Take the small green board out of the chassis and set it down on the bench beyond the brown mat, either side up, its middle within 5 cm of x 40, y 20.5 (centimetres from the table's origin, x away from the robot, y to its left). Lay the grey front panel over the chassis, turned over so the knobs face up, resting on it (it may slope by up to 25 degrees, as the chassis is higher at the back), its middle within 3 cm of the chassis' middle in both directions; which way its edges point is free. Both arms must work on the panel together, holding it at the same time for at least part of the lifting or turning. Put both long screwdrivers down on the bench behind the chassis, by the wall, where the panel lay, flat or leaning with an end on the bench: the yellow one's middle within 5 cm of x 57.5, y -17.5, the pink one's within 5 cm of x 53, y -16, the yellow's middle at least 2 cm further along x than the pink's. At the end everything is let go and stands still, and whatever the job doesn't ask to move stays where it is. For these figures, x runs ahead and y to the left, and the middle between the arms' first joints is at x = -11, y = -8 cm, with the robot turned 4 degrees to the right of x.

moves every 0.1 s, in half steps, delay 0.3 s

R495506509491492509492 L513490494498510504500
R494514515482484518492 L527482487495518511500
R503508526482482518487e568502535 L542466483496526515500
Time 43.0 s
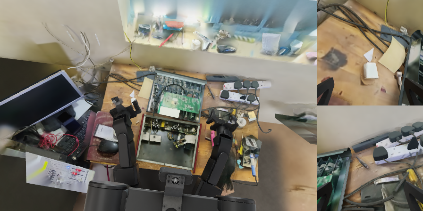C571 R588787345513532594594527477099e560790228 L468791357504562578591465523099e467791248

R509510525480484518492e576500536 L544456481494532519500e438496525
R500518522477480515488 L546456479496532521500e431494530
R493516523480480520492 L546456481498534522500
R491516525480482522488 L555466474496534517500
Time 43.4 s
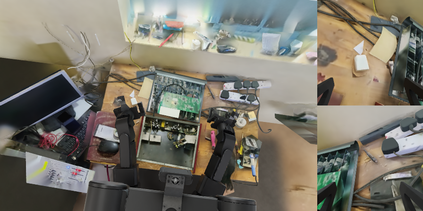C571 R585789348499541591591538484087e565791232 L475789355511566575594469513099e465791248

R503518524478484519492 L557472469498536514500
R505518524478484519488e549488545 L552484462498536514492
R507518523478484519492e551486545 L554492460496534515492
R507518511485488508500 L533494472497520510500e471494513
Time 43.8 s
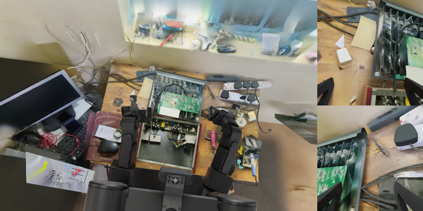C571 R582792352475554580586551493069e576790241 L487783348521572566598483488099e456790253

R500516514487490511492 L533500472499520508495e467494510
R489518513482484518492 L538504462497530512495
R502514516485490510495 L536504466497524508500
R504510518487490510492e544482529 L536506466497522506494
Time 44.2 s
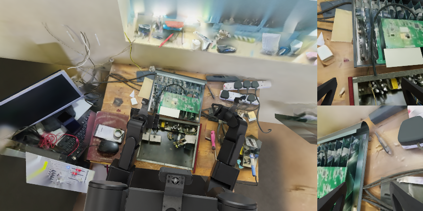C571 R582793356460559571580560495057e584787249 L497782342527576559595490469090e452789255

R493518513482484516492e549478529 L541514455495528511494
R503524510481488508500 L536512462497522508500e475494513
R502518516483490512492 L536512462497522508495e474492517
R489520513482484516492e542474536 L541516455495530513495
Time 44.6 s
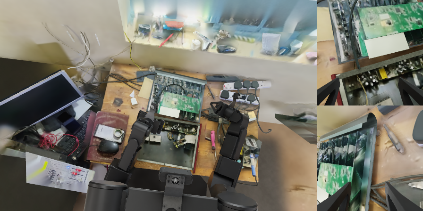C571 R580794359448558563573568497047e587785254 L503783336532579553589494456083e449788256

R497520512483488512500e549472529 L538510462495524509500
R507526509483488506490 L538508466497522506494
R491528513480484516490 L546510459495528509494e491492531
R488526515483488514495e532470539 L540510463495524507500e488490536
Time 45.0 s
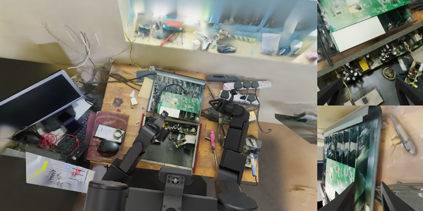C571 R578796362434558549564576497034e595781262 L513787326536583543579498438074e446787259

R488530515483490512500e535466540 L533512470499524510494
R492544503481484506500 L530520466495524513494
R491540511481488512500 L536520462493524511500
R493526507487494508500 L514512484499512508500
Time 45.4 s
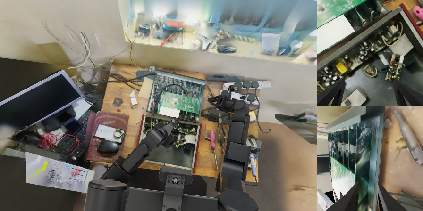C571 R575799365424554537556582496024e600775269 L522788319540585535567499426067e446786264

R498516500492500503500e523482509 L507514489499510508495
R493512495e528484499 L512514483497512506495e492486533
R507518487493496491500 L512514483497512508500
R513508492495500494500 L505510491499508508500
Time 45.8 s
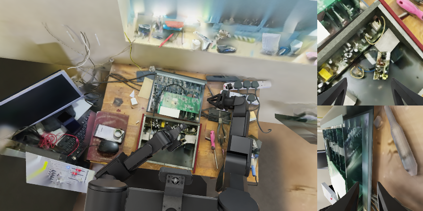C571 R574803368419551529551586493024e604770276 L529790313540587528557500418061e445784271

R504504496 L507510491499506506500
Re520486502 L505510489499506506500
Re524484501 L503510492499506506500e490484533
R507508493497496494500 L501510492499508506500e488482536
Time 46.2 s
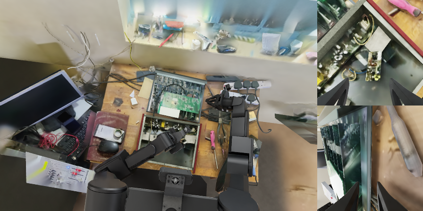C571 R574805366419553527553585491024e606769276 L532791310540589524551500414057e445782276

R502496502 L500510496499506506500
R497494506 L498510498
R498496504e512490503 L496508500e493494511
Re512490503 L496506500e493494511
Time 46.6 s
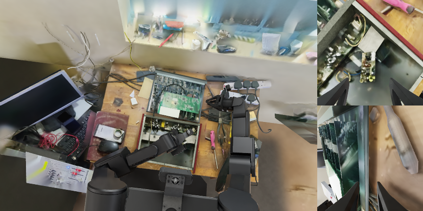C571 R574805366420553526553584491024e609767276 L534791308539590521547501412057e445780281

R506506497 L492506503
R504502498 L490506503
R500502498 L492506501
L494504501
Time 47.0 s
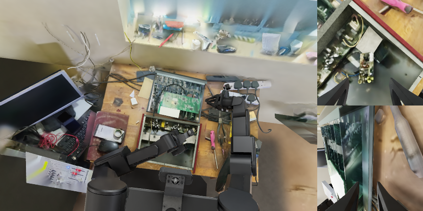C571 R574804366419553526552585492024e610766276 L535792307539590520546500411057e445779282

hold
hold
hold
hold
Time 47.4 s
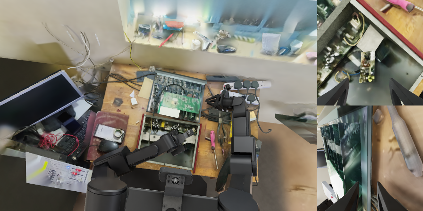C571 R574805366419553526552585491024e610766276 L534792308538590520546500411057e444779282

hold
L507520505
L513540511
L511554509
L511552505e497492512
L508544501e496490519
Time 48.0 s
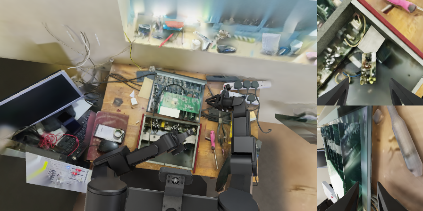C571 R574805366419553526552585491024e610766276 L535794309539590521546501411057e444779283

L500530502
L498522504
L502520500
L500522498
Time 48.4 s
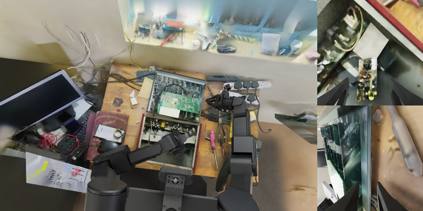C571 R574805366419553526552585491024e610766276 L537803310538590520546500411057e444778284

L500520496e493492511
L498520496e493490513
L496518500
L498514502
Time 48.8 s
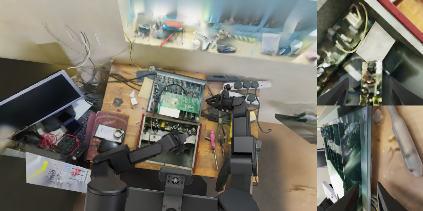C571 R574805366419553526552585491024e610766276 L537806311538590520547500412057e443778285

L502510498
L502506498
L502502498e499496506
L502502496
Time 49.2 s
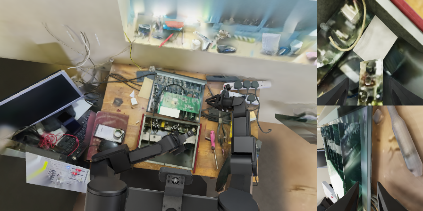C571 R574805366419553526552585491024e610766276 L537809310538590520546500411057e442777286

hold
hold
hold
L500498500502500500460
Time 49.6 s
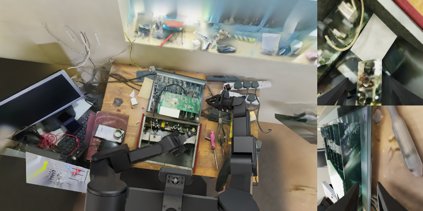C571 R574805366419553526552585491024e610766276 L537810310538591520546500411057e442776287

L500498500502500500460
L500500500500500500460
L500500498500500500471
L500500500500500500471
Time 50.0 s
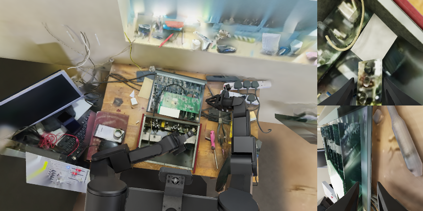C571 R574805366419553526552585491024e610766276 L537810310538590520546500411036e442776287

L500500498500500500471
L498482500
L496464500
L497428506
L495402513
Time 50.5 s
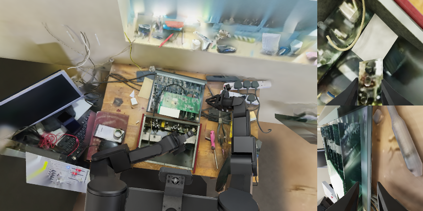C571 R574805366419553526552585491024e610766276 L537810310537591520547501411031e442776287

L476394533505494491490e477460549
L453404546505486493490e457450551
L434440554506484499490
L444468540504484496490
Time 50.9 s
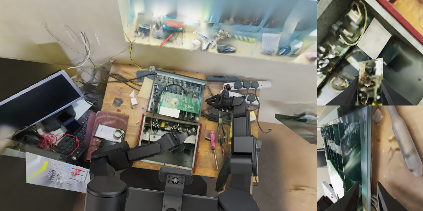C571 R574805366419553526552585491024e610766276 L535801310535592519546501411031e442775289

L442484541502480498490
L460492525500486498490e462464518
L461492527500486498490e460458523
L449486534502490502490
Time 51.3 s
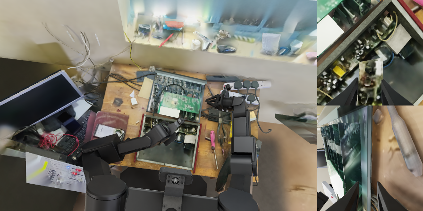C571 R574805366419553526552585491024e610766276 L522788320534591526557502418031e432766296

L440484543502482500490
L459486533504486500490
L465488530502488498490e469464510
L456490535500484496490e461456510
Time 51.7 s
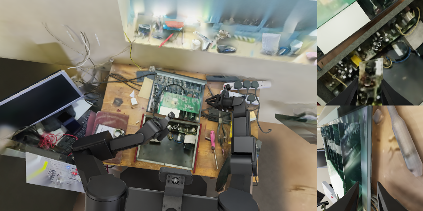C571 R574805366419553526552585491024e610766276 L512788326531591528566500425030e423760297

L433488550504482504490
L457494529502488502490
L463494530502488498490
L452498540500484498490e470470497
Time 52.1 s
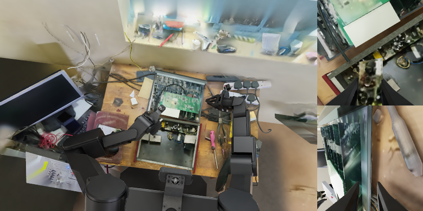C571 R574805366419553526552585491024e610766276 L503787332528591531574500432030e416754297

L429500552500478502490e463462494
L450498542502484504490
L460500535500486500490
L454500541500484498490
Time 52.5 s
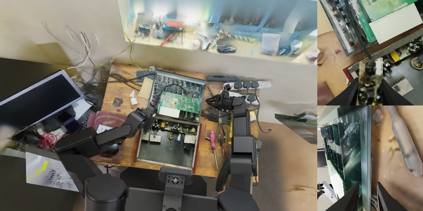C571 R574805366419553526552585491024e610766276 L494787338526590534580500440030e410749296

L433502552502478500490
L450502536500484502490
L455504533500486500490e483482496
L452508538500484498490e485484494
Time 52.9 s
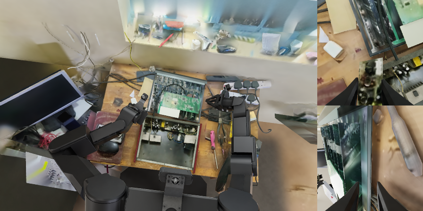C571 R574805366419553526552585491024e610766276 L486787344523590536585500447030e406746295

L429508548500480504490
L452502540500486500490
L458502537500486500490
L449504544502484500490
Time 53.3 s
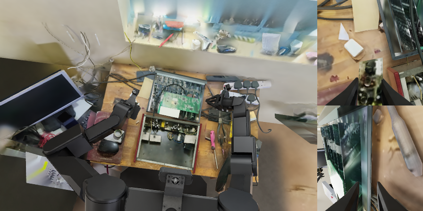C571 R574805366419553526552585491024e610766276 L475789352518591539590501457030e402742292

L435506552502480500490
L448502538500484500490
L456512535500486500490
L454522539502486498490
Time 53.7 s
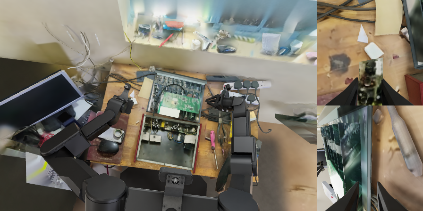C571 R574805366419553526552585491024e610766276 L466791358514591540594501466030e400741291

L448528540500484498490
L461544527498488500490
L480550516
L491554505
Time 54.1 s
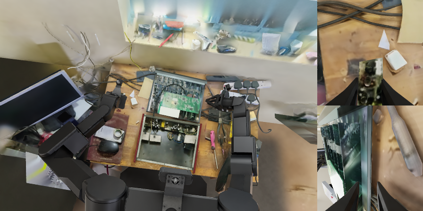C571 R574805366419553526552585491024e610766276 L457794365510590542597501474030e399740290

L504542502e515528494
L510534499e516528496
L510530503
L508526503
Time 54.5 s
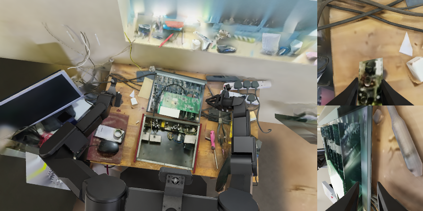C571 R574805366419553526552585491024e610766276 L450800369507590543598503478030e400741290

L508520503
L510520501
L512520501
L514522498
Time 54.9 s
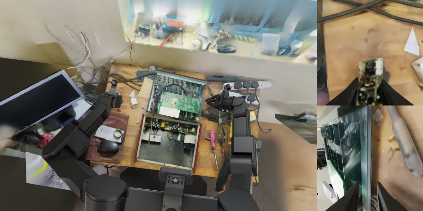C571 R574805366419553526552585491024e610766276 L450806369508590542598502478030e401744289

L514522498
L514520498
L512514499500500498539
L512510499500500498539
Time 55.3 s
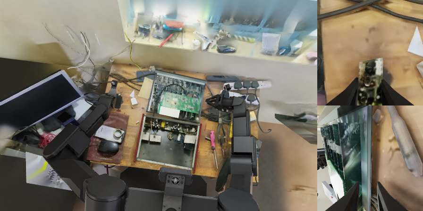C571 R574805366419553526552585491024e610766276 L450808369508590542598502479030e402745289

L514508498500500498533
L514508498500502498513
L516508498
L514508496
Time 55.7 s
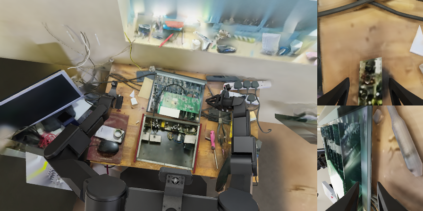C571 R574805366419553526552585491024e610766276 L450810369508590542598502479061e402746289

L510506497
L504502500
hold
hold
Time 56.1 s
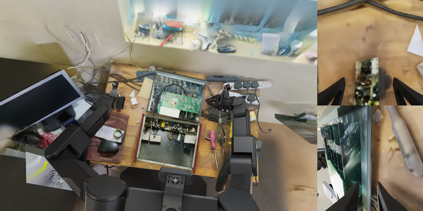C571 R574805366419553526552585491024e610766276 L451810369508590542598501478068e403747289

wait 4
L500480500
L500464500
L505430506502500496500
L507406507501500494500
L517418522500502482494
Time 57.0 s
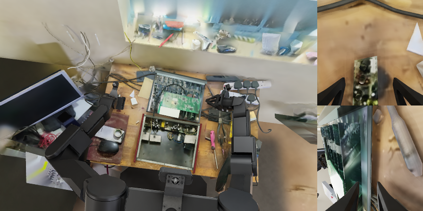C571 R574805366419553526552585491024e610766276 L452810368509591541598500478068e403746289

L537450526495504470494
L539486522490502469490
L545500525488500467494
L545500525488500465491
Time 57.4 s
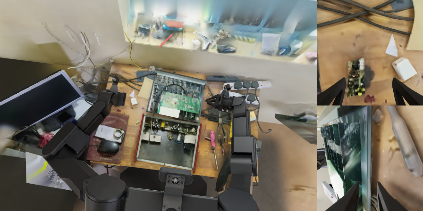C571 R574805366419553526552585491024e610766276 L456798369519591538597490477064e402744290

L543496527490500465494e532526515
L537498528490498467491e534526514
L543502525486498465494
L541506524486500467491
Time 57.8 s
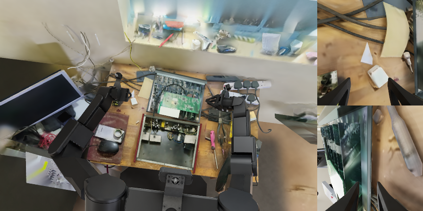C571 R574805366419553526552585491024e610766276 L466798372539587530591467476052e405747293

L542500530488500467494
L539500528486500467492
L541502528486500467495
L520502520492498481500
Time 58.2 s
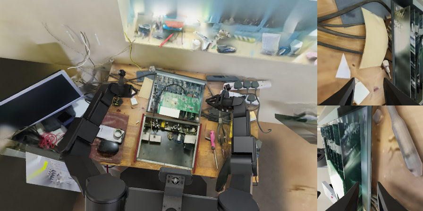C571 R574805366419553526552585491024e610766276 L476798376563575521578441478038e413752296

L516504516492498483491
L520500514494500479491
L526502519492498479500
L519498510494500487500
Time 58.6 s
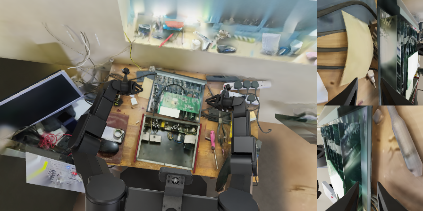C571 R574805366419553526552585491024e610766276 L484799379577563515564426482029e421755301

L507500511497498490500
L505498509497498490500
L513502509495500489500
L517498506497502488500
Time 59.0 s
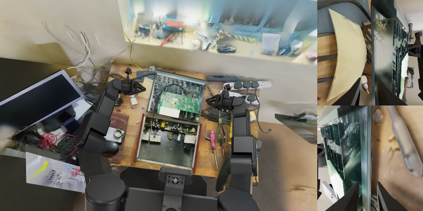C571 R574805366419553526552585491024e610766276 L489800381583554512555418485022e426756303

L513500511497498490500
L509498509497498488500
L509498507497500490500
L505496508
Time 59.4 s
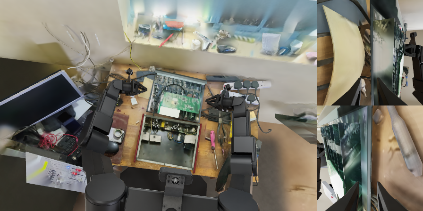C571 R574805366419553526552585491024e610766276 L491802381587548510549414487022e430757304

L499492508
L497488508
L499488508
L499488508
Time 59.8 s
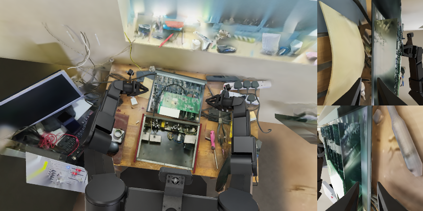C571 R574805366419553526552585491024e610766276 L493803381589545508545412489022e432757305

L499488508
L499490506
L500496502
hold
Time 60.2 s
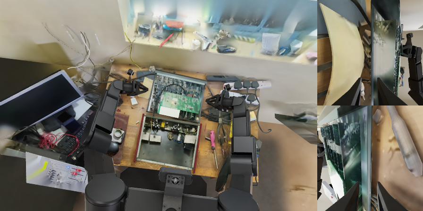C571 R574805366419553526552585491024e610766276 L492802382589544509545411489022e432757306

hold
R492506503 L506502499
R485510506 L514508496
R476514505 L519510494
R476514505 L521514492
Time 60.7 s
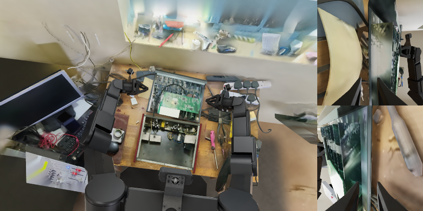C571 R574805366419552527552585491024e610766276 L492802382589544509545411489022e432757306

R472510505e497492512 L519512492
R475508507e502490514 L517514492
R481508506 L515516492
R489506507 L517518490
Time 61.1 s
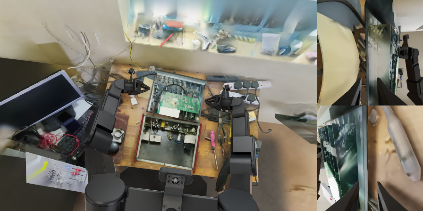C571 R572807367419552528552585491024e610766277 L495801383590543510544411489022e433757306

R487504506 L513518490
R491502505 L509516489
R491500505 L505516489
R491498505 L505514489
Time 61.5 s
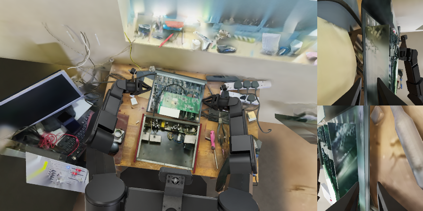C571 R570808368419552527552585491024e609765278 L497801383590542511543411488022e435758306

R490498503 L505516489
R488498503 L505516489
R488498503 L503512492
R491498505 L503508494
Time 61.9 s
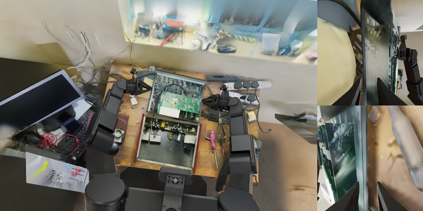C571 R570809368419553527552585490024e609765278 L497802383590542510543411488022e435758306

R494498503 L502504498
hold
hold
hold
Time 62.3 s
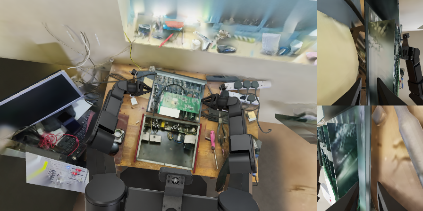C571 R569808368419553527552585491024e609765279 L498803382590543509544411488022e435758306

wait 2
R492504501500500500493 L506504497500500500492
R482506502500500500493 L515506492500500500492
R482504500 L513506490
R488502497 L509502491
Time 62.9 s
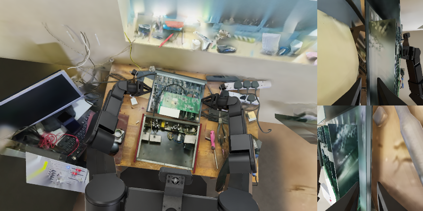C571 R569808368419553527552585491023e609765279 L498804382590543509544411488020e435758306

R498502498500500500482 L504496498500500500487
R500502500500500500482 L504498498500500500487
R500500500500500500488 L502500498502500500493
R500500498500500500488 L502502498502500500493
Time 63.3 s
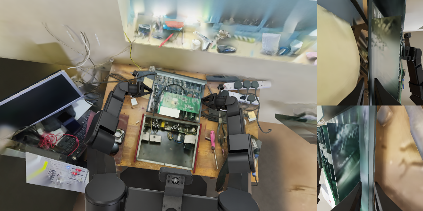C571 R566809369419553527552585491015e608765280 L499805381589544510545411489011e436759306

R500500498500500500488 L502502498500500500493
R500490502 L500492498
R500480504500498500490 L502482498
R501462510 L502464498502498498493
R502450514504496500490 L500448502
R498422518506494501490e525476509 L503418506508500497493
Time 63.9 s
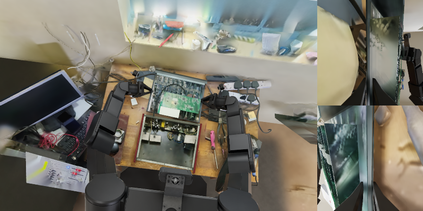C571 R567809369419553526552585490013e608765279 L500804381589544510545411490008e435759305

R498396522510496501490e531470511 L501398510508500497493
R495402529516496498490 L504408514513502494493
R495422531518496500490 L506426519515504492493
R494446523512498503490 L504448516511502493493
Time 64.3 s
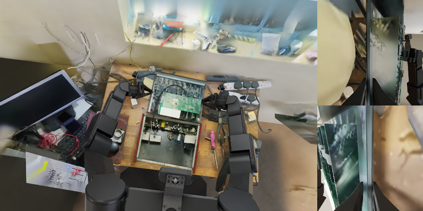C571 R567806367419554522552584485013e610764279 L499802378588547509548412497009e432760302

R498456520510498503490 L502456514509502495493
R496456519510498503490 L502456514508502495493
R498458520510498503490 L504456514509502495493
R496460519508498501490 L504460514508502495493
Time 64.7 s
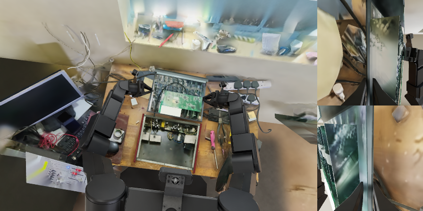C571 R567801368420555523554583488013e612762279 L500797378588547511547412495009e430760302

R498470514506500501490 L501470512506502495493
R497486506 L501484506
L502496500
L504498500
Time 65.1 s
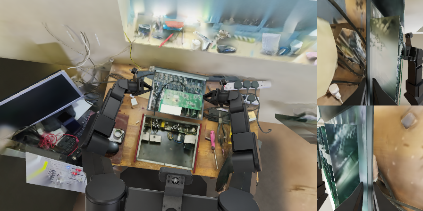C571 R567797369419554524554584490013e612762280 L499794379588545511546412493009e429759302

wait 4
R500504498
hold
hold
hold
R499472494516500500490 L501474490516500498493
R497444488532498500490 L498448482532498494493
R492422479542496499490 L495436470542500493493
R487418477542494499490 L490438469542500495493
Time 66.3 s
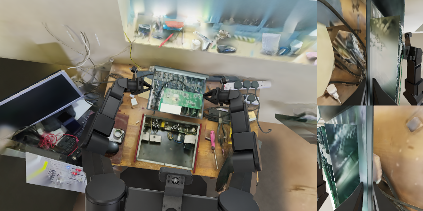C571 R567795370419553525553585493013e613762280 L499791380589544512545411490008e428759302

R485422475542492499490 L488444467540500496493
R485424474542492499490 L488450465540500496493
R483432470542494497490 L488460463538498496493
R482438468544494495490 L488466461538498496493
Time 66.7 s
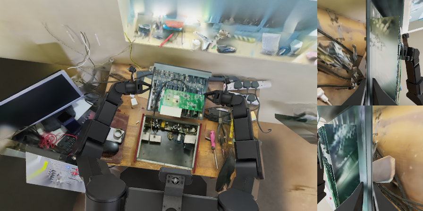C571 R567783367419545537553584515012e616765271 L499779376591534523540415467008e422761295

R480442462542492495490 L485470459538498496493
R477442460542492495490 L483472460536498496493e484520449
R475444457544492495490 L481474458536496496493e486520447
R475446455542492495490 L483478456536496494493
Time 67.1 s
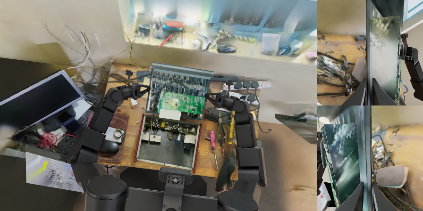C571 R565772362418534546553575539011e618767264 L497769370592521532537426444008e417763287

R475452453542494493490 L485482455536498494493
R470456451542494493490 L481482458536498496493
R472462451542494493490 L483486460536496496493
R475468453542494493490 L485490459536496496493
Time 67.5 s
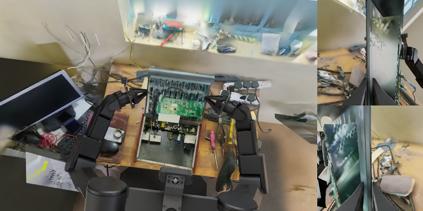C571 R563763356418523552554559560011e619769257 L495762362593507537534443425008e415767278

R475472455540494496490 L486492463534498496493
R475474458538494496490 L486494465534496496493
R477476460540496496490 L488496467534496494493
R477478460540496498490 L488496467531496492493
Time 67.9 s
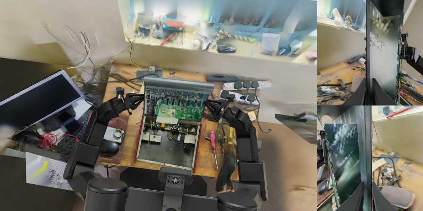C571 R560757348417511555555536575011e619771250 L492757354592493538533466412008e414769270

R481482460538496498490 L492500469532496494493
R484486462538496498490 L494502468533496492493
R483490460538496498490 L494504468533498492493e561542469
R483494460538498500490 L497508470533498492493
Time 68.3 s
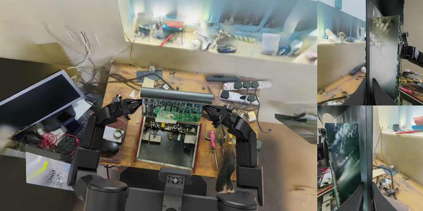C571 R558754341417499555555511583011e615775245 L490754347592480535533491406008e418774265

R486496461538498500490 L497510472533498490493
R488498461538500500490 L499510474531498488493e534520478
R488494461538500502490 L499504474533498488493e492500481
R485494459538498502491 L498508466536502494493
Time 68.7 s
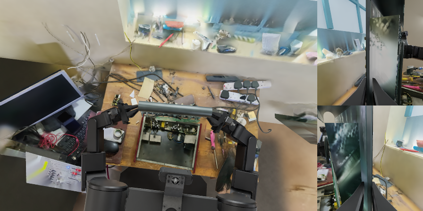C571 R557754334415487552553485583010e607780241 L489754340591469527533517407008e428781260

R487498459538496500491e508498465 L500512464536506498493
R487500459538494496491e556480458 L502518464534510500493
R483516452534484482490 L502530462531516507493
R481522460530482483491 L498538464527518509493
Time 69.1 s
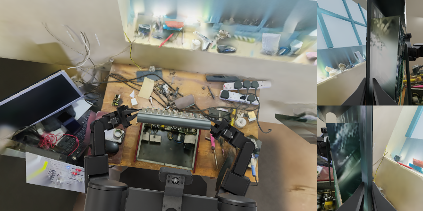C571 R557755329416474547554462575010e595786237 L489755336588457518536539416009e430782257

R478526462528482481491 L493540471527520511493
R479532460526482479492 L495540474528520513494
R480534462526480477492 L496540478526518515494e441452535
R480532462526480477493 L494540479528518517495e440448535
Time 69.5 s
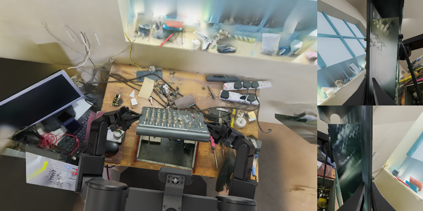C571 R557757322411470535545439565009e606781232 L489758329590457497527562426007e421777259

R480534466524482477493 L493548477527520521495
R482534468524484477494 L494546483528516517495
R486536467525484475494 L496544482528514515496e467462528
R484538468525484475495e542470499 L494544483528512517496e461454529
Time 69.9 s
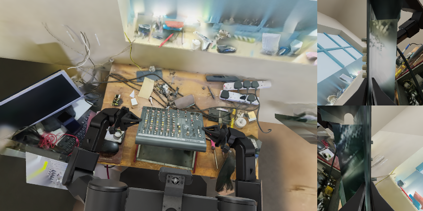C571 R556762317404480521528421554006e615776231 L488763325592469477512580441006e412769266

R482540468524486477495e540468500 L492548481529512521496
R486544467523486473496 L494548483530510519497
R489542471521488473496 L496546484530510519497e476466521
R485542472521490473496 L494546487530510521497e469454526
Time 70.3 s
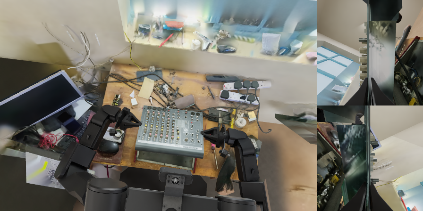C571 R556768313401494512510408538005e621772231 L488769323592486463498592462004e407763271

R481542470519490474496e530472497 L490542485529508521496
R485536470516492478495e534470498 L492538487524506517496
R488532469514490478495 L498530484519504512495e479468514
R489518475507492489495 L497518488511504507495e478462519
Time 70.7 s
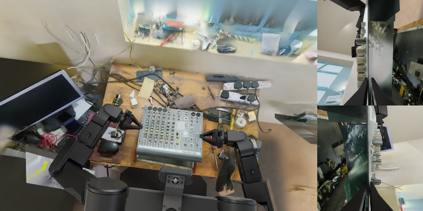C571 R556775311401511509491402520005e625768231 L488776321590507457485598484006e403757275

R481516474503492494494 L489514489509506509495
R483516478507494491494 L491516493513502509495
R485522477509494487494 L493520491515502510495
R485524474507492487494e514486498 L493518491515502508495e481468514
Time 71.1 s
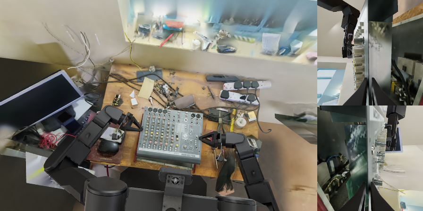C571 R556779310403522510479403512007e629765231 L488781320589518457478597495007e400753278

R485524474507492487493e516486498 L495520491515504508494e482464516
R483518474503492492493 L493512491509506507494
R486508479502494498493 L495504494504502504494
R488506479500494500493 L495502492
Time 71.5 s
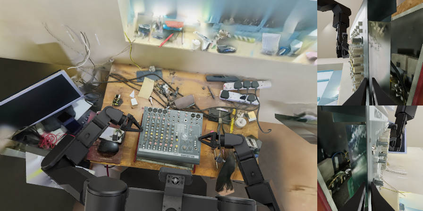C571 R556782310405528511472404506007e630764231 L488783320588525459474596503007e399750279

R488506479500494500493 L495502492
R488506479500494500493 L495502494
R488506479500494498493 L495502494
R488504483498494498493 L495502494
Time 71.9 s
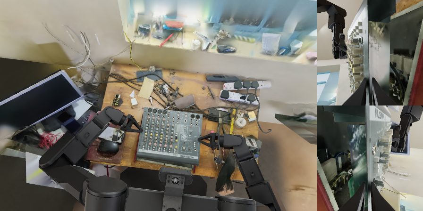C571 R556783309406531512469405504008e631763231 L488784319586530459470595506008e398748280

R490502485498494500493 L498502496
R490502487 L498502498
R490502487
R490504487
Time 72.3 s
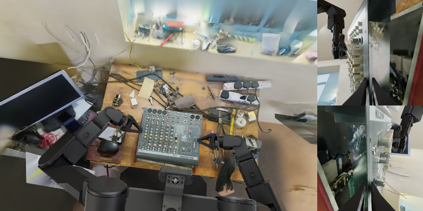C571 R555784309406532511468405504008e631763230 L487785319586530459470595507008e398747280

R492502487
R490502487
R491504489
R493502489
R493502491
R493502491
R493502491
R493502491
R493502491
R493502491
R493502491
R493502491
R493502491
R491514489500500502493 L498514502502504500494
R488526485 L497526506502506500494
R489544487498504502493 L499544508500504502494
R493552493498506502493 L503552510500502502494e519504526
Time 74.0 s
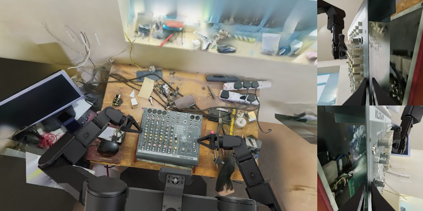C571 R555784308406532511468405503008e631763230 L487785319586530458470595508008e398747281

R493540495496504502493 L503538508e511494527
R492534497 L499532510
R492528501 L499528510
R494530501 L501528508
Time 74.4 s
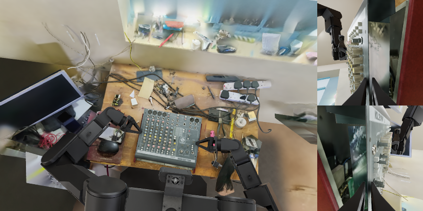C571 R554790306406531513469405502008e629764228 L487791319584532455470595511008e400749283

R496524498498502500493 L505524508498500500494e510496519
R496520498 L503522506e506492521
R494520499 L501518506
R492520499 L498518504
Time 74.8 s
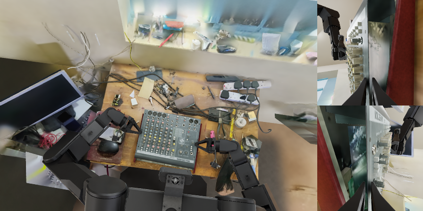C571 R554795306406531513469405503008e628766227 L486796320583532455470595511008e401749285

R494522499 L500522504
R494524499 L500526502
R496520498500500500514 L502524502498496502514e507498511
R494514499500500500510 L500522502496496502511e505496511
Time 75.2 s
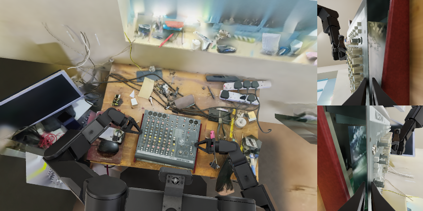C571 R554797306406531513470405503008e627767227 L486798320583532454470595512008e402748287

R494514499496502500507 L496520498494498505508
R506518501496504498500 L487524495493498507500
R508516501 L487526493493498507500
R510518501496504496500 L487526493494498505500
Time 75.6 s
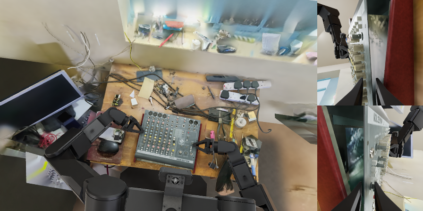C571 R552797305405529513471404501017e626768227 L488797321584531456472595514017e403747289

R508516501 L489520495494498505500
R508512501 L492514499
R506510501 L496508496
R504508500 L498508496
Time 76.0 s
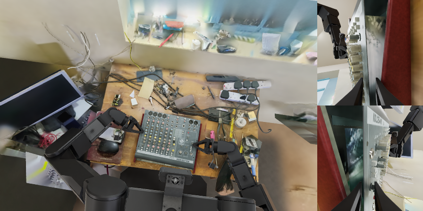C571 R552798305405529513471404501017e626768227 L488798321584531455472595513017e403747289

R504506500 L498508496
L498508496
L498508496
L498506498
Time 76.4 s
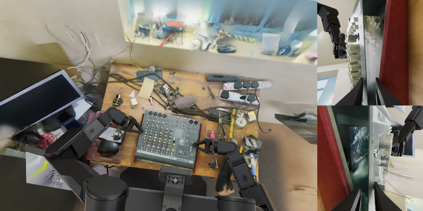C571 R552799306405530513470405502017e626768227 L487799322584532455471595512017e403747289

L498506498
L498506498
L498506498
L498506498
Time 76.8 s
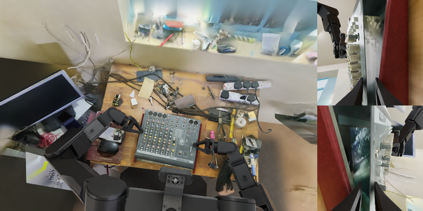C571 R552799305405530513470405502017e626768227 L487799322584531455471595512017e403747289

L498506498
L498504498
L498506498
L498506498
L498506498
R516494496 L484500500
R532488494 L468496504
R544484495500500498500 L454488503
R555478502499500492500 L446480504
R552470512496500480500 L445460490e454442487
R549462521495498470500 L455440477e448432482
R529456523504496479500 L473450475506504499500
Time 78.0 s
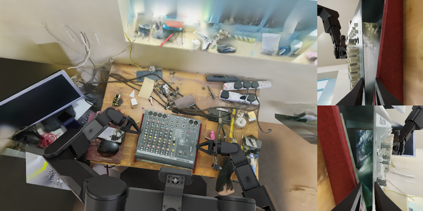C571 R558799304406531512469405504017e629765226 L483799321583531454470595510017e401746288

R519456526504496485500 L484440482508502495500
R522470518498496480500 L481432472508502495500
R527466521500496478500 L468424463506502497500
R537462526497494472500 L475448479
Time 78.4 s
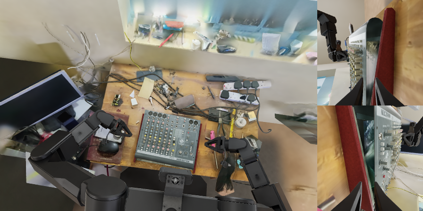C571 R567796306411545511456411510017e635758228 L474795316583532455467594508017e394737285

R539470526494494466500 L499468494506502495500
R540474534494494464500 L511478505506502495500e499486510
R540480536494494466500e530442567 L509480505506502495500e499484512
R541490540492494467506e524442572 L504480504506504497500
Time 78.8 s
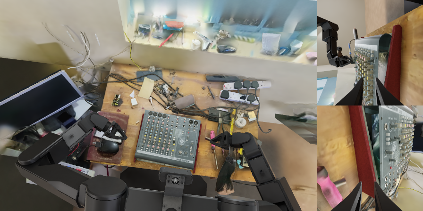C571 R573793309420560507442420516017e639753233 L469787311583533456467594508017e388729280

R553500538490494463506 L505478508506502495500
R551506545490498465507 L503482506506500497500
R547508541488498467505 L501488506
R547508545488498467506e502448574 L496492502
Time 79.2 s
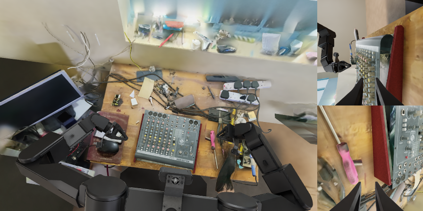C571 R584791316441581499421442519020e645742247 L470786310583532455469595509017e388728281

R544508547488498467500e499444579 L498498502
R531502529494498479500
R527504525494500483508
R524510517490498481507e493466547 Le501490510
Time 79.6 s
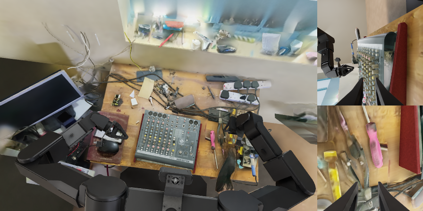C571 R595793323463592490409466522027e645735259 L470784311584532456470595511017e388728282

R524504534496498480500e492456555 Le501490510
R519490526498498486500 L496502498
R514500517497500490500 L498504496
R510506513495498491500
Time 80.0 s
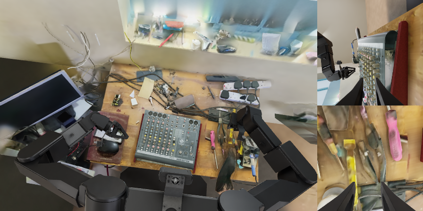C571 R601795327477596484405481523034e644729268 L471784311584532456470595512017e388727282

R508502517497498490500e492464537
R508494521499498490500e494456537
R518490518499498488500
R514498515499500490500
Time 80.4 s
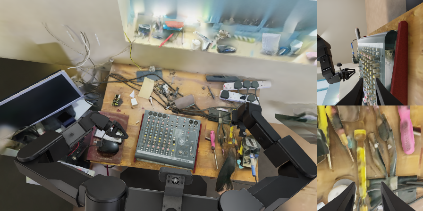C571 R605796329484597482403489523035e643726272 L471784312584532456470595512017e388726283

R507502511497498492500
R502496514499498494500e489468529
R500492514e493466525 Le501492510
R501488510 Le501492510
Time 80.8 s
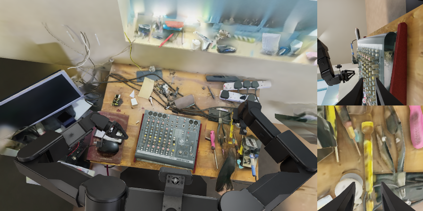C571 R608797332492598480403496524035e642720277 L470784311584532456470595511017e388726283

R497494506
R496498502
R496496502
R496496502
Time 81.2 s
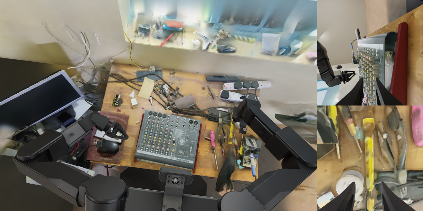C571 R609796333494598480403499523035e641717280 L471784311584532456470595511017e388725284

R496494504
R496496504
hold
hold
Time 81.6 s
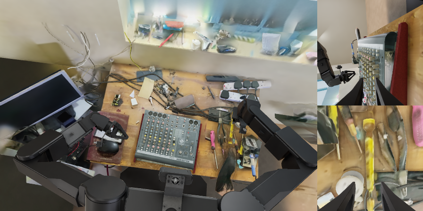C571 R609796333494598479403499523035e641717280 L471784311584532456470595511017e388725284

hold
hold
R497520494500498500500
R495540491500496500500
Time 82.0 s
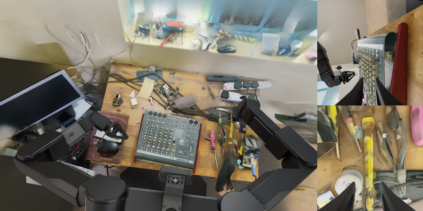C571 R608796334494598480403499523035e641717281 L471784311584532455470595511017e388725284

R494552483
R497556476494498501500e491514507
R502546480e493506509
R507528489
R504516500
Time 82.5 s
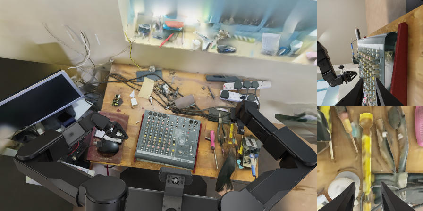C571 R607802333494598481402498521035e640719281 L471784311584532455470595511017e388725284

R500520496
R499522492
R499526488
R500526486
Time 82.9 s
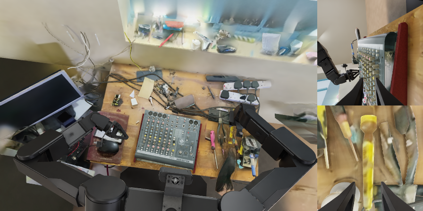C571 R608806332495598481402499520035e639720282 L471784311584532455470595511017e388725284

R501526488
R501522488e494504505
R499518488e496500504
R503510492
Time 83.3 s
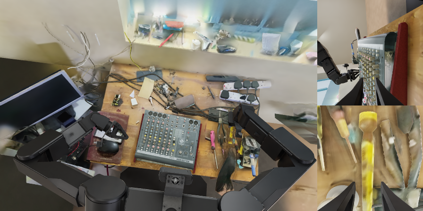C571 R607809332495598481402499520035e638721283 L471784311584532455470595511017e388725284

R502500504
R502500504
hold
hold
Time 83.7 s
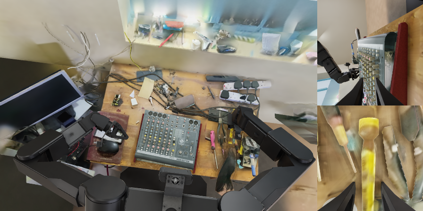C571 R607812330495598479402499520035e638722283 L471784311584532455470595511017e388725284

R500500502500502500465
R500500502500500500465
R498500500500500500480
R500498500500500500485
R498498500500500500485
R500500500500500500485
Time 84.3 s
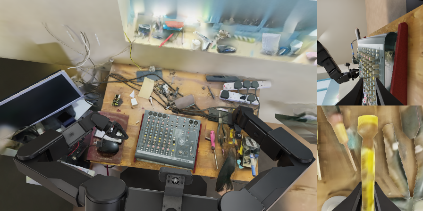C571 R607812330495598479402499520016e638722283 L471784311584532455470595511017e388725284

R498478500
R500456500
R495420511
R496400515
R478410541509512505490
R456430557513524509490
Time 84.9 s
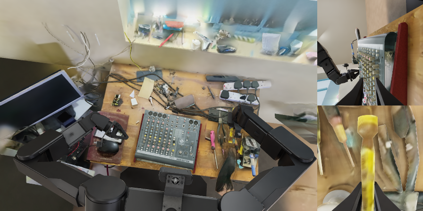C571 R606807331494597479402499521015e638719284 L471784311584532455470595511017e388725284

R447458562515526510490e481490528
R437470565517524510490e474500535
R462478553513518505490
R465484548509522509490
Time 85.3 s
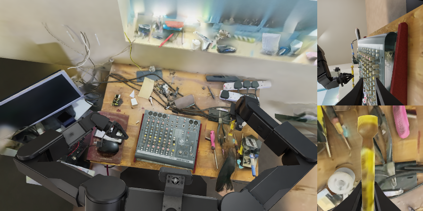C571 R602792338489598484406495533015e639713285 L471784311584532455470595511017e388725284

R464488552511528509490
R461492545509520509490
R454498539507522511490
R459500547511530511490
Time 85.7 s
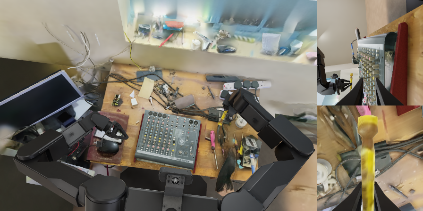C571 R593787349483599496413487547015e634714291 L471784311584532455470595511017e388725284

R464500538509522511490
R458502537507520511490
R461502547509530511490
R462504534507522511490
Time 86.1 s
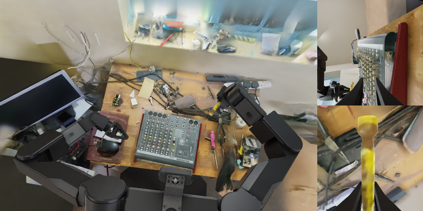C571 R585785359478597507423478560015e629720295 L471784311584532455470595511017e388725284

R455508533507520511490
R460510543509530511490
R465508532506522513490
R455514529506520513490
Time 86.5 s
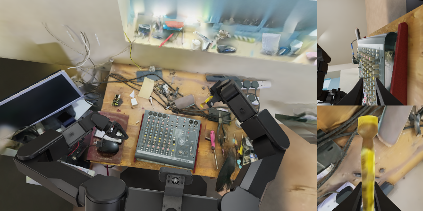C571 R577785367475595517433470568015e623727297 L471784311584532455470595511017e388725284

R462514542511530511490
R469516528505522511490
R457520525506520513490e454542501
R466518542511532511490e442550500
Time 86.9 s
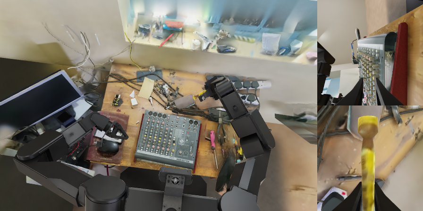C571 R570785377475592531449461576015e614738300 L471784311584532455470595511017e388725284

R479516525505522511490
R458526521504520514490
R464526538509530509490
R466522524503522512490
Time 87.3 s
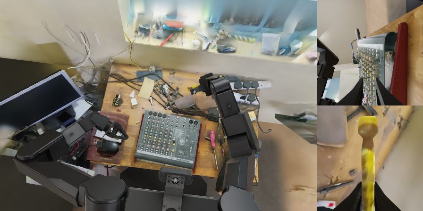C571 R563787384476588542465452580015e603747301 L471784311584532455470595511017e388725284

R456524521504520514490
R468526540511532511490
R480528520503522510490
R459538515499516512490e456514499
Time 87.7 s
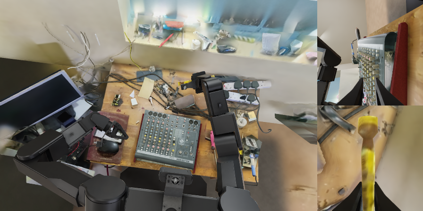C571 R554789391478583551480445581015e590754301 L471784311584532455470595511017e388725284

R470536536507528509490
R480536522503522510490
R474548515499510508490
R492550521500510504490
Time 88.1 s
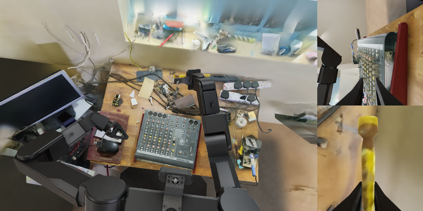C571 R549791399484577562498437578015e580757301 L471784311584532455470595511017e388725284

R502560514496510502490
R501534508498506502490e503484512
R501524506e508480515
R511520513501500494490
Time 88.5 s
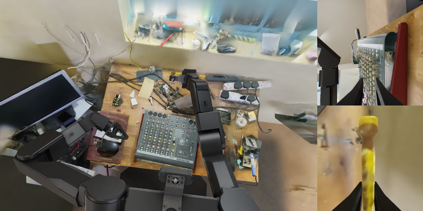C571 R545799404487575565508435576015e574757303 L471784311584532455470595511017e388725284

R517524510
R511526505
R510518501
R508512501
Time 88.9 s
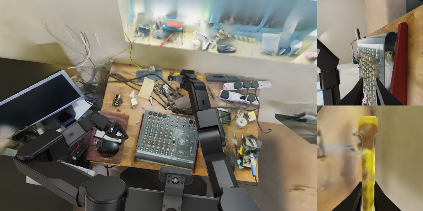C571 R543803406486574566511435575015e573755305 L471784311584532455470595511017e388725284

R505510506
R505512506
R502516504
R498512502
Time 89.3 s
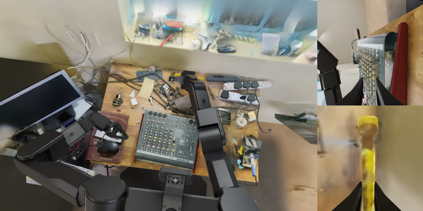C571 R545808407487575565511436576015e573753306 L471784311584532455470595511017e388725284

R500506500498498498514
R500498500500498498508e507492505
R502496502502498498506
R510500501
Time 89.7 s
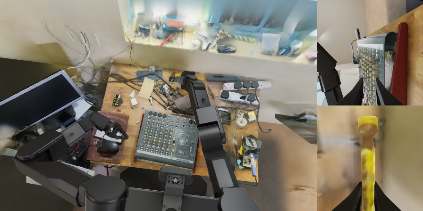C571 R545810407487575565511436576016e573751307 L471784311584532455470595511017e388725284

R512502501
R508500501
R506502499
R506502499
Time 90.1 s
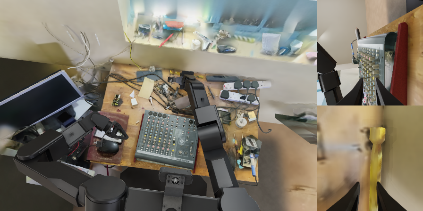C571 R543810407487575564509436576023e573750308 L471784311584532455470595511017e388725284

hold
hold
hold
hold
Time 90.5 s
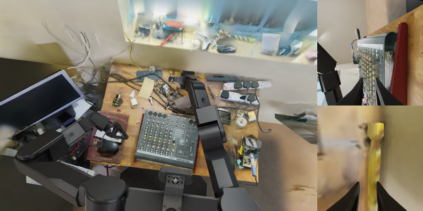C571 R544810407487575565510436576023e573750308 L471784311584532455470595511017e388725284

R502484486
R505468473
R513456458502492500500
R520454445498486498500
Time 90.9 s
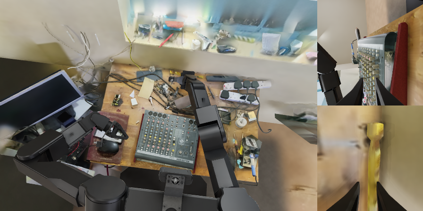C571 R544809407487576564509437577023e574751307 L471784311584532455470595511017e388725284

R532450448499480494500
R532454448499476494500
R527468457499478494500
R525478451497476492506e562496481
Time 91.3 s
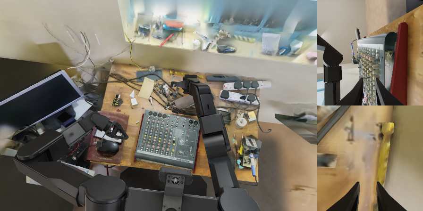C571 R546805398484579560503440580023e580759300 L471784311584532455470595511017e388725284

R524482441493474491506
R531482450497478488500
R529480451495478491508
R521482439491472493508
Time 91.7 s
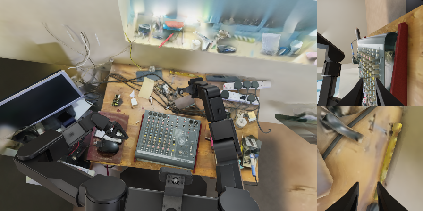C571 R552798388477581553488443581025e592759296 L471784311584532455470595511017e388725284

R525480453495478492505
R533478454497478488500
R522474447495470491500e572440496
R522476463497476490500e560442499
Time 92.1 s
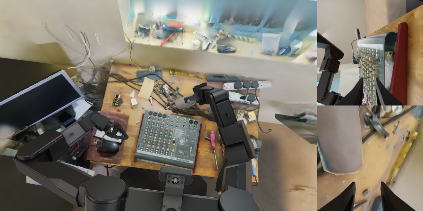C571 R558795374473586542468450581035e605755293 L471784311584532455470595511017e388725284

R538480464498478486500
R526482447493472489500
R517490458495478491500
R526486463497478490500e542436499
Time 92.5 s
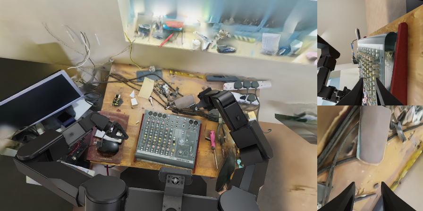C571 R563792365471589534454456577035e617747291 L471784311584532455470595511017e388725284

R520488445493468491500e546420501
R528488463496478486500
R528492467497480488500
R516496446491468489500
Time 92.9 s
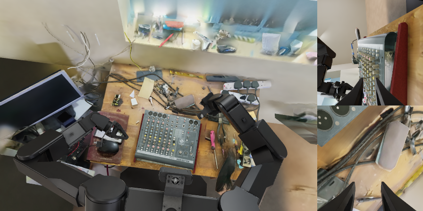C571 R566790353469593521437463568035e626736290 L471784311584532455470595511017e388725284

R521496433490462485500
R534492440492466485500
R527498437490464487500
R523500435491462489500
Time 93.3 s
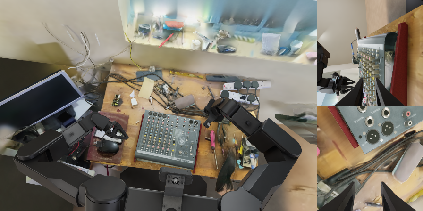C571 R570790342473596509422472556035e632724290 L471784311584532455470595511017e388725284

R525498435490464487500
R527498435490464487500
R519502437491464489500
R518506444491470489500
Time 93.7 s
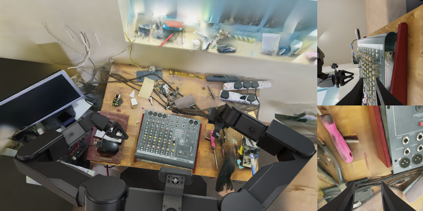C571 R575790331478598497410481538035e636713289 L471784311584532455470595511017e388725284

R511504458493478493500
R505508471497484494500
R504512479499488494500
R502512480498488496500
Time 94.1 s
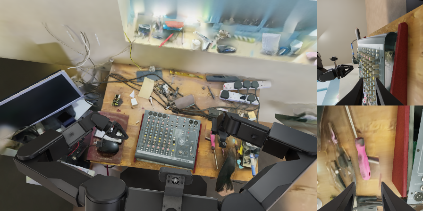C571 R580791317489598484401491515035e637706289 L471784311584532455470595511017e388725284

R498510486498490496500
R499508490500492496500
R497506492500492498500
R497506492500492498500
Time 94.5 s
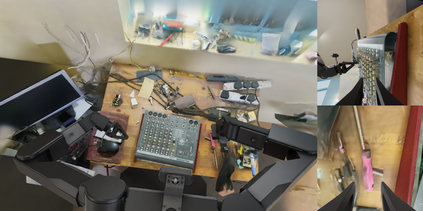C571 R581793312493598480400495507035e637705289 L471784311584532455470595511017e388725284

R497508494500492498500
R495508492500492498500
R494504499500494500500
R492500501
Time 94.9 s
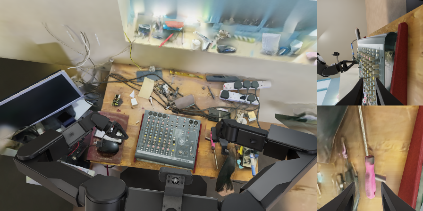C571 R582795309496598479400497504035e636706289 L471784311584532455470595511017e388725284

R494500505
R494500505
R496500504
R494500505
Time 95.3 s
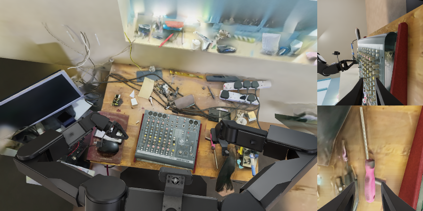C571 R582796308496597478400497501035e636706290 L471784311584532455470595511017e388725284

R496500504
R496500504
R500500502
hold
R500520498502498498500
R500540496
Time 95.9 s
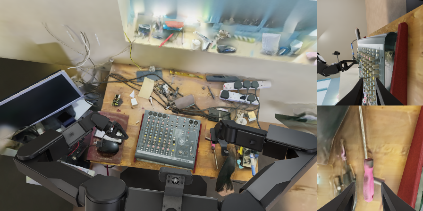C571 R581796308497598478400496500035e635706290 L471784311584532455470595511017e388725284

R498552486496498500500
R504552483
R507540489
R503526494
R501522494
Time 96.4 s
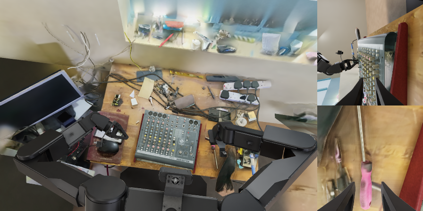C571 R580802308497598479400496497035e634709291 L471784311584532455470595511017e388725284

R503524494
R503524492
R503524490
R503522494
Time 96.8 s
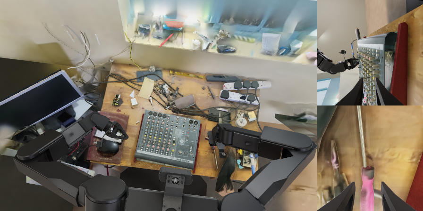C571 R580806307497598479400497498035e634712292 L471784311584532455470595511017e388725284

R503522494
R503518494
R503512494
R501508494
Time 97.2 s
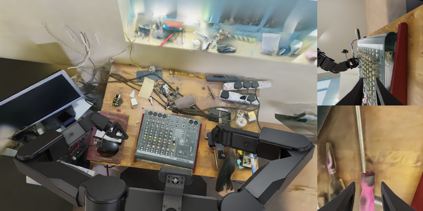C571 R580809306497598479400496498035e633715292 L471784311584532455470595511017e388725284

R502508496
R502508496
R502506496
R502504496
hold
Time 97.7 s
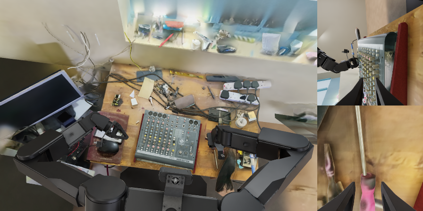C571 R580811306497598479400497498035e633715292 L471784311584532455470595511017e388725284

hold
hold
hold
hold
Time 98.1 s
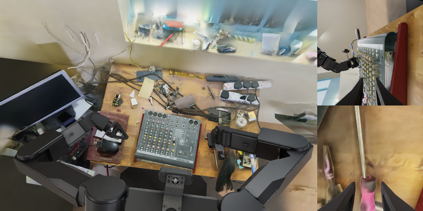C571 R580811306497598479400497498035e633716292 L471784311584532455470595511017e388725284

R502500500500498500464
R502500500500498500464
R502500502500500500479
R502500502500500500480
R502500502500500500480
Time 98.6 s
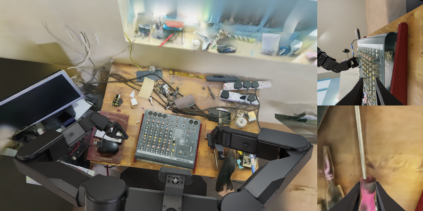C571 R580811305497598478400497498021e633716292 L471784311584532455470595511017e388725284

R502500502500500500480
R502478502
R502456502
R493418511
R490388517
R480386538509508505490
R472394557511518507490
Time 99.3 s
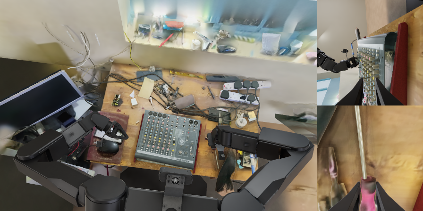C571 R581810305498597477400498498021e633715292 L471784311584532455470595511017e388725284

R466430572511524509490
R465462580513530509490
R473484563509522507490
R472490555505522508490
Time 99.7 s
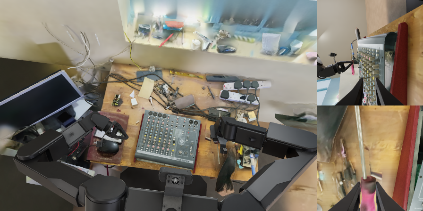C571 R579789311496597478400497508021e635704291 L471784311584532455470595511017e388725284

R475490565507532507490
R474488559509524507490
R472488555507524507490
R471490566507532507490
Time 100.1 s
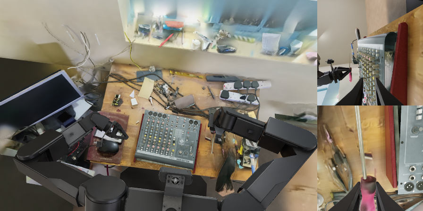C571 R575786323489598484404494527021e633706293 L471784311584532455470595511017e388725284

R472492555507522509490
R470492554507524509490
R475492563507534507490e475532515
R475494549505524509490e481518514
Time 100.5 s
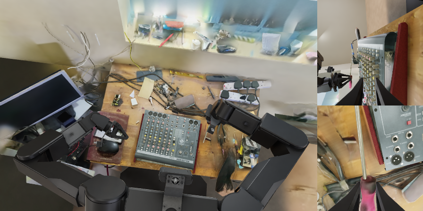C571 R572785332486599491410491543021e630712296 L471784311584532455470595511017e388725284

R474492555507522507490
R477494565507534507490
R468502574507542511490
R455504569508540515490
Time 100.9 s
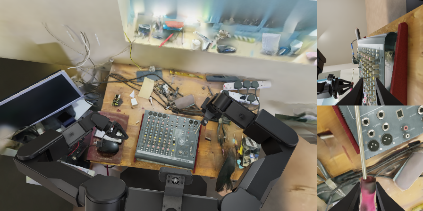C571 R567786343481598498420486558021e625719299 L471784311584532455470595511017e388725284

R459504567506540515490e449570508
R467504568506540515490e451552510
R478506571507542511490
R475510565506542513490
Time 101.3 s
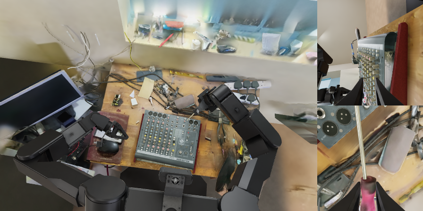C571 R562787356479597510439479576021e617732300 L471784311584532455470595511017e388725284

R464516558504540516490
R464514558506540513490
R466512560506540515490e445524510
R470512560506540515490e457508513
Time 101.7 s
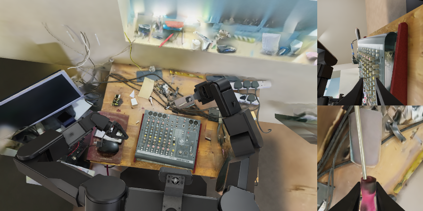C571 R558790369479595522463472588020e605743302 L471784311584532455470595511017e388725284

R487522562503540508490
R479520565503540512490
R478508539503522508490
R487512532503512506490
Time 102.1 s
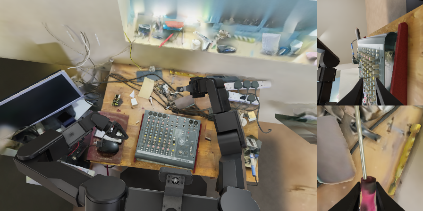C571 R552794381481593533491465593020e594750303 L471784311584532455470595511017e388725284

R498520540504512504490
R504530532500512500490
R496516519
R489510513
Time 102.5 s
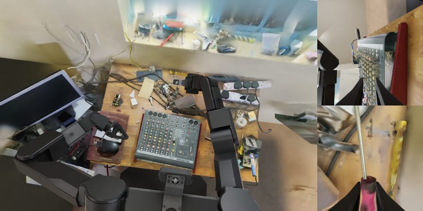C571 R548799390482591538508463592020e587750305 L471784311584532455470595511017e388725284

R496508519
R502506518
R498504516
R495498513
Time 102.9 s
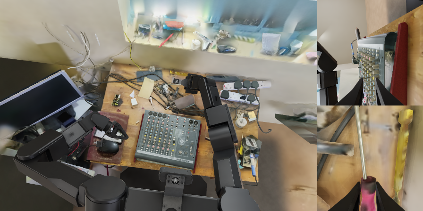C571 R549806392483591538512464592020e585748307 L471784311584532455470595511017e388725284

R495496511
R497498512
R497502512
R497504510
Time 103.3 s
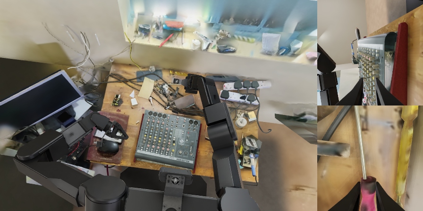C571 R549809394484591538512464592020e583745310 L471784311584532455470595511017e388725284

R499504506
R500502502500500498514
R500500502500500498509
R500498502500500498507
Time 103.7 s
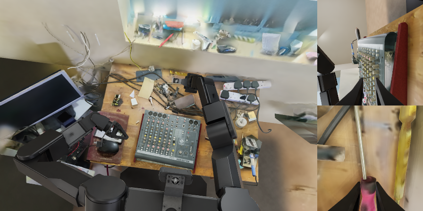C571 R549810395483590539513463592020e582743311 L471784311584532455470595511017e388725284

R496496502
R496496504
R496496504
R498496502
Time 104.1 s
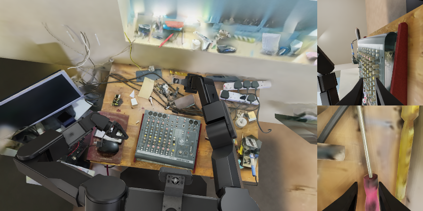C571 R549811395484591538513463592028e582743311 L471784311584532455470595511017e388725284

hold
R498496502
hold
R503482494
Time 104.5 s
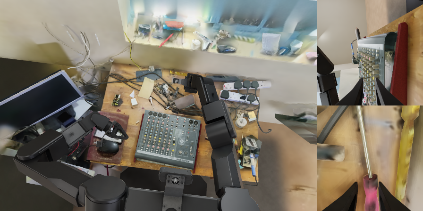C571 R549811395484591538512463592028e581743311 L471784311584532455470595511017e388725284

R507464487
R504442483505500506500
R521438475
R522426463507502505500
R515414452507500505500
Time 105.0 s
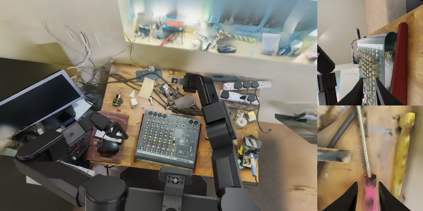C571 R547806393485592537510464593028e583745309 L471784311584532455470595511017e388725284

R509440475509502507500
R504470502509504507500
R508494501
R508498501
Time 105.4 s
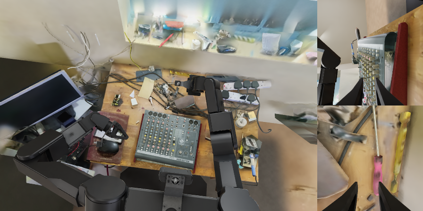C571 R550794384485592537509464593028e587755302 L471784311584532455470595511017e388725284

R508498501
R508498501
R506498499
hold
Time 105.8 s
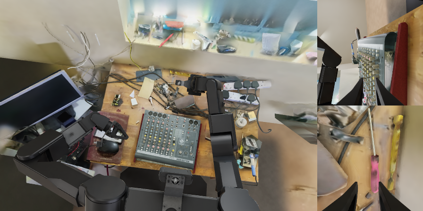C571 R550792384484591538510463592028e587756301 L471784311584532455470595511017e388725284

hold
R502504498
hold
hold
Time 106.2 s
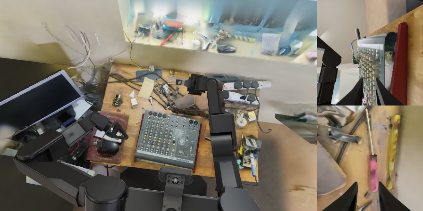C571 R551791384484591539511462592028e587756300 L471784311584532455470595511017e388725284

hold
hold
hold
hold
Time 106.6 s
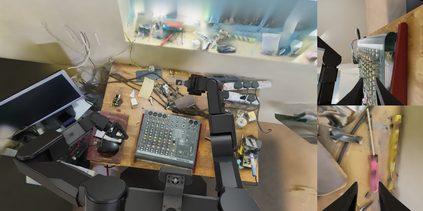C571 R551791384484591539511462592028e587757300 L471784311584532455470595511017e388725284

hold
hold
hold
hold
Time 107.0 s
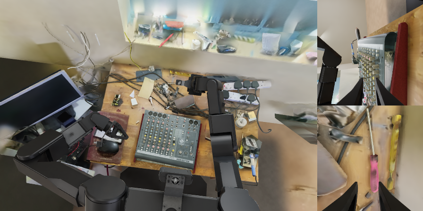C571 R551791384484591539511462592028e587757300 L471784311584532455470595511017e388725284

hold
hold
hold
hold
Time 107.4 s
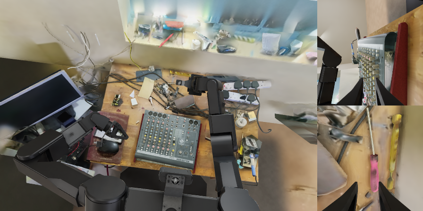C571 R551791384484591539511462592028e587757300 L471784311584532455470595511017e388725284

done
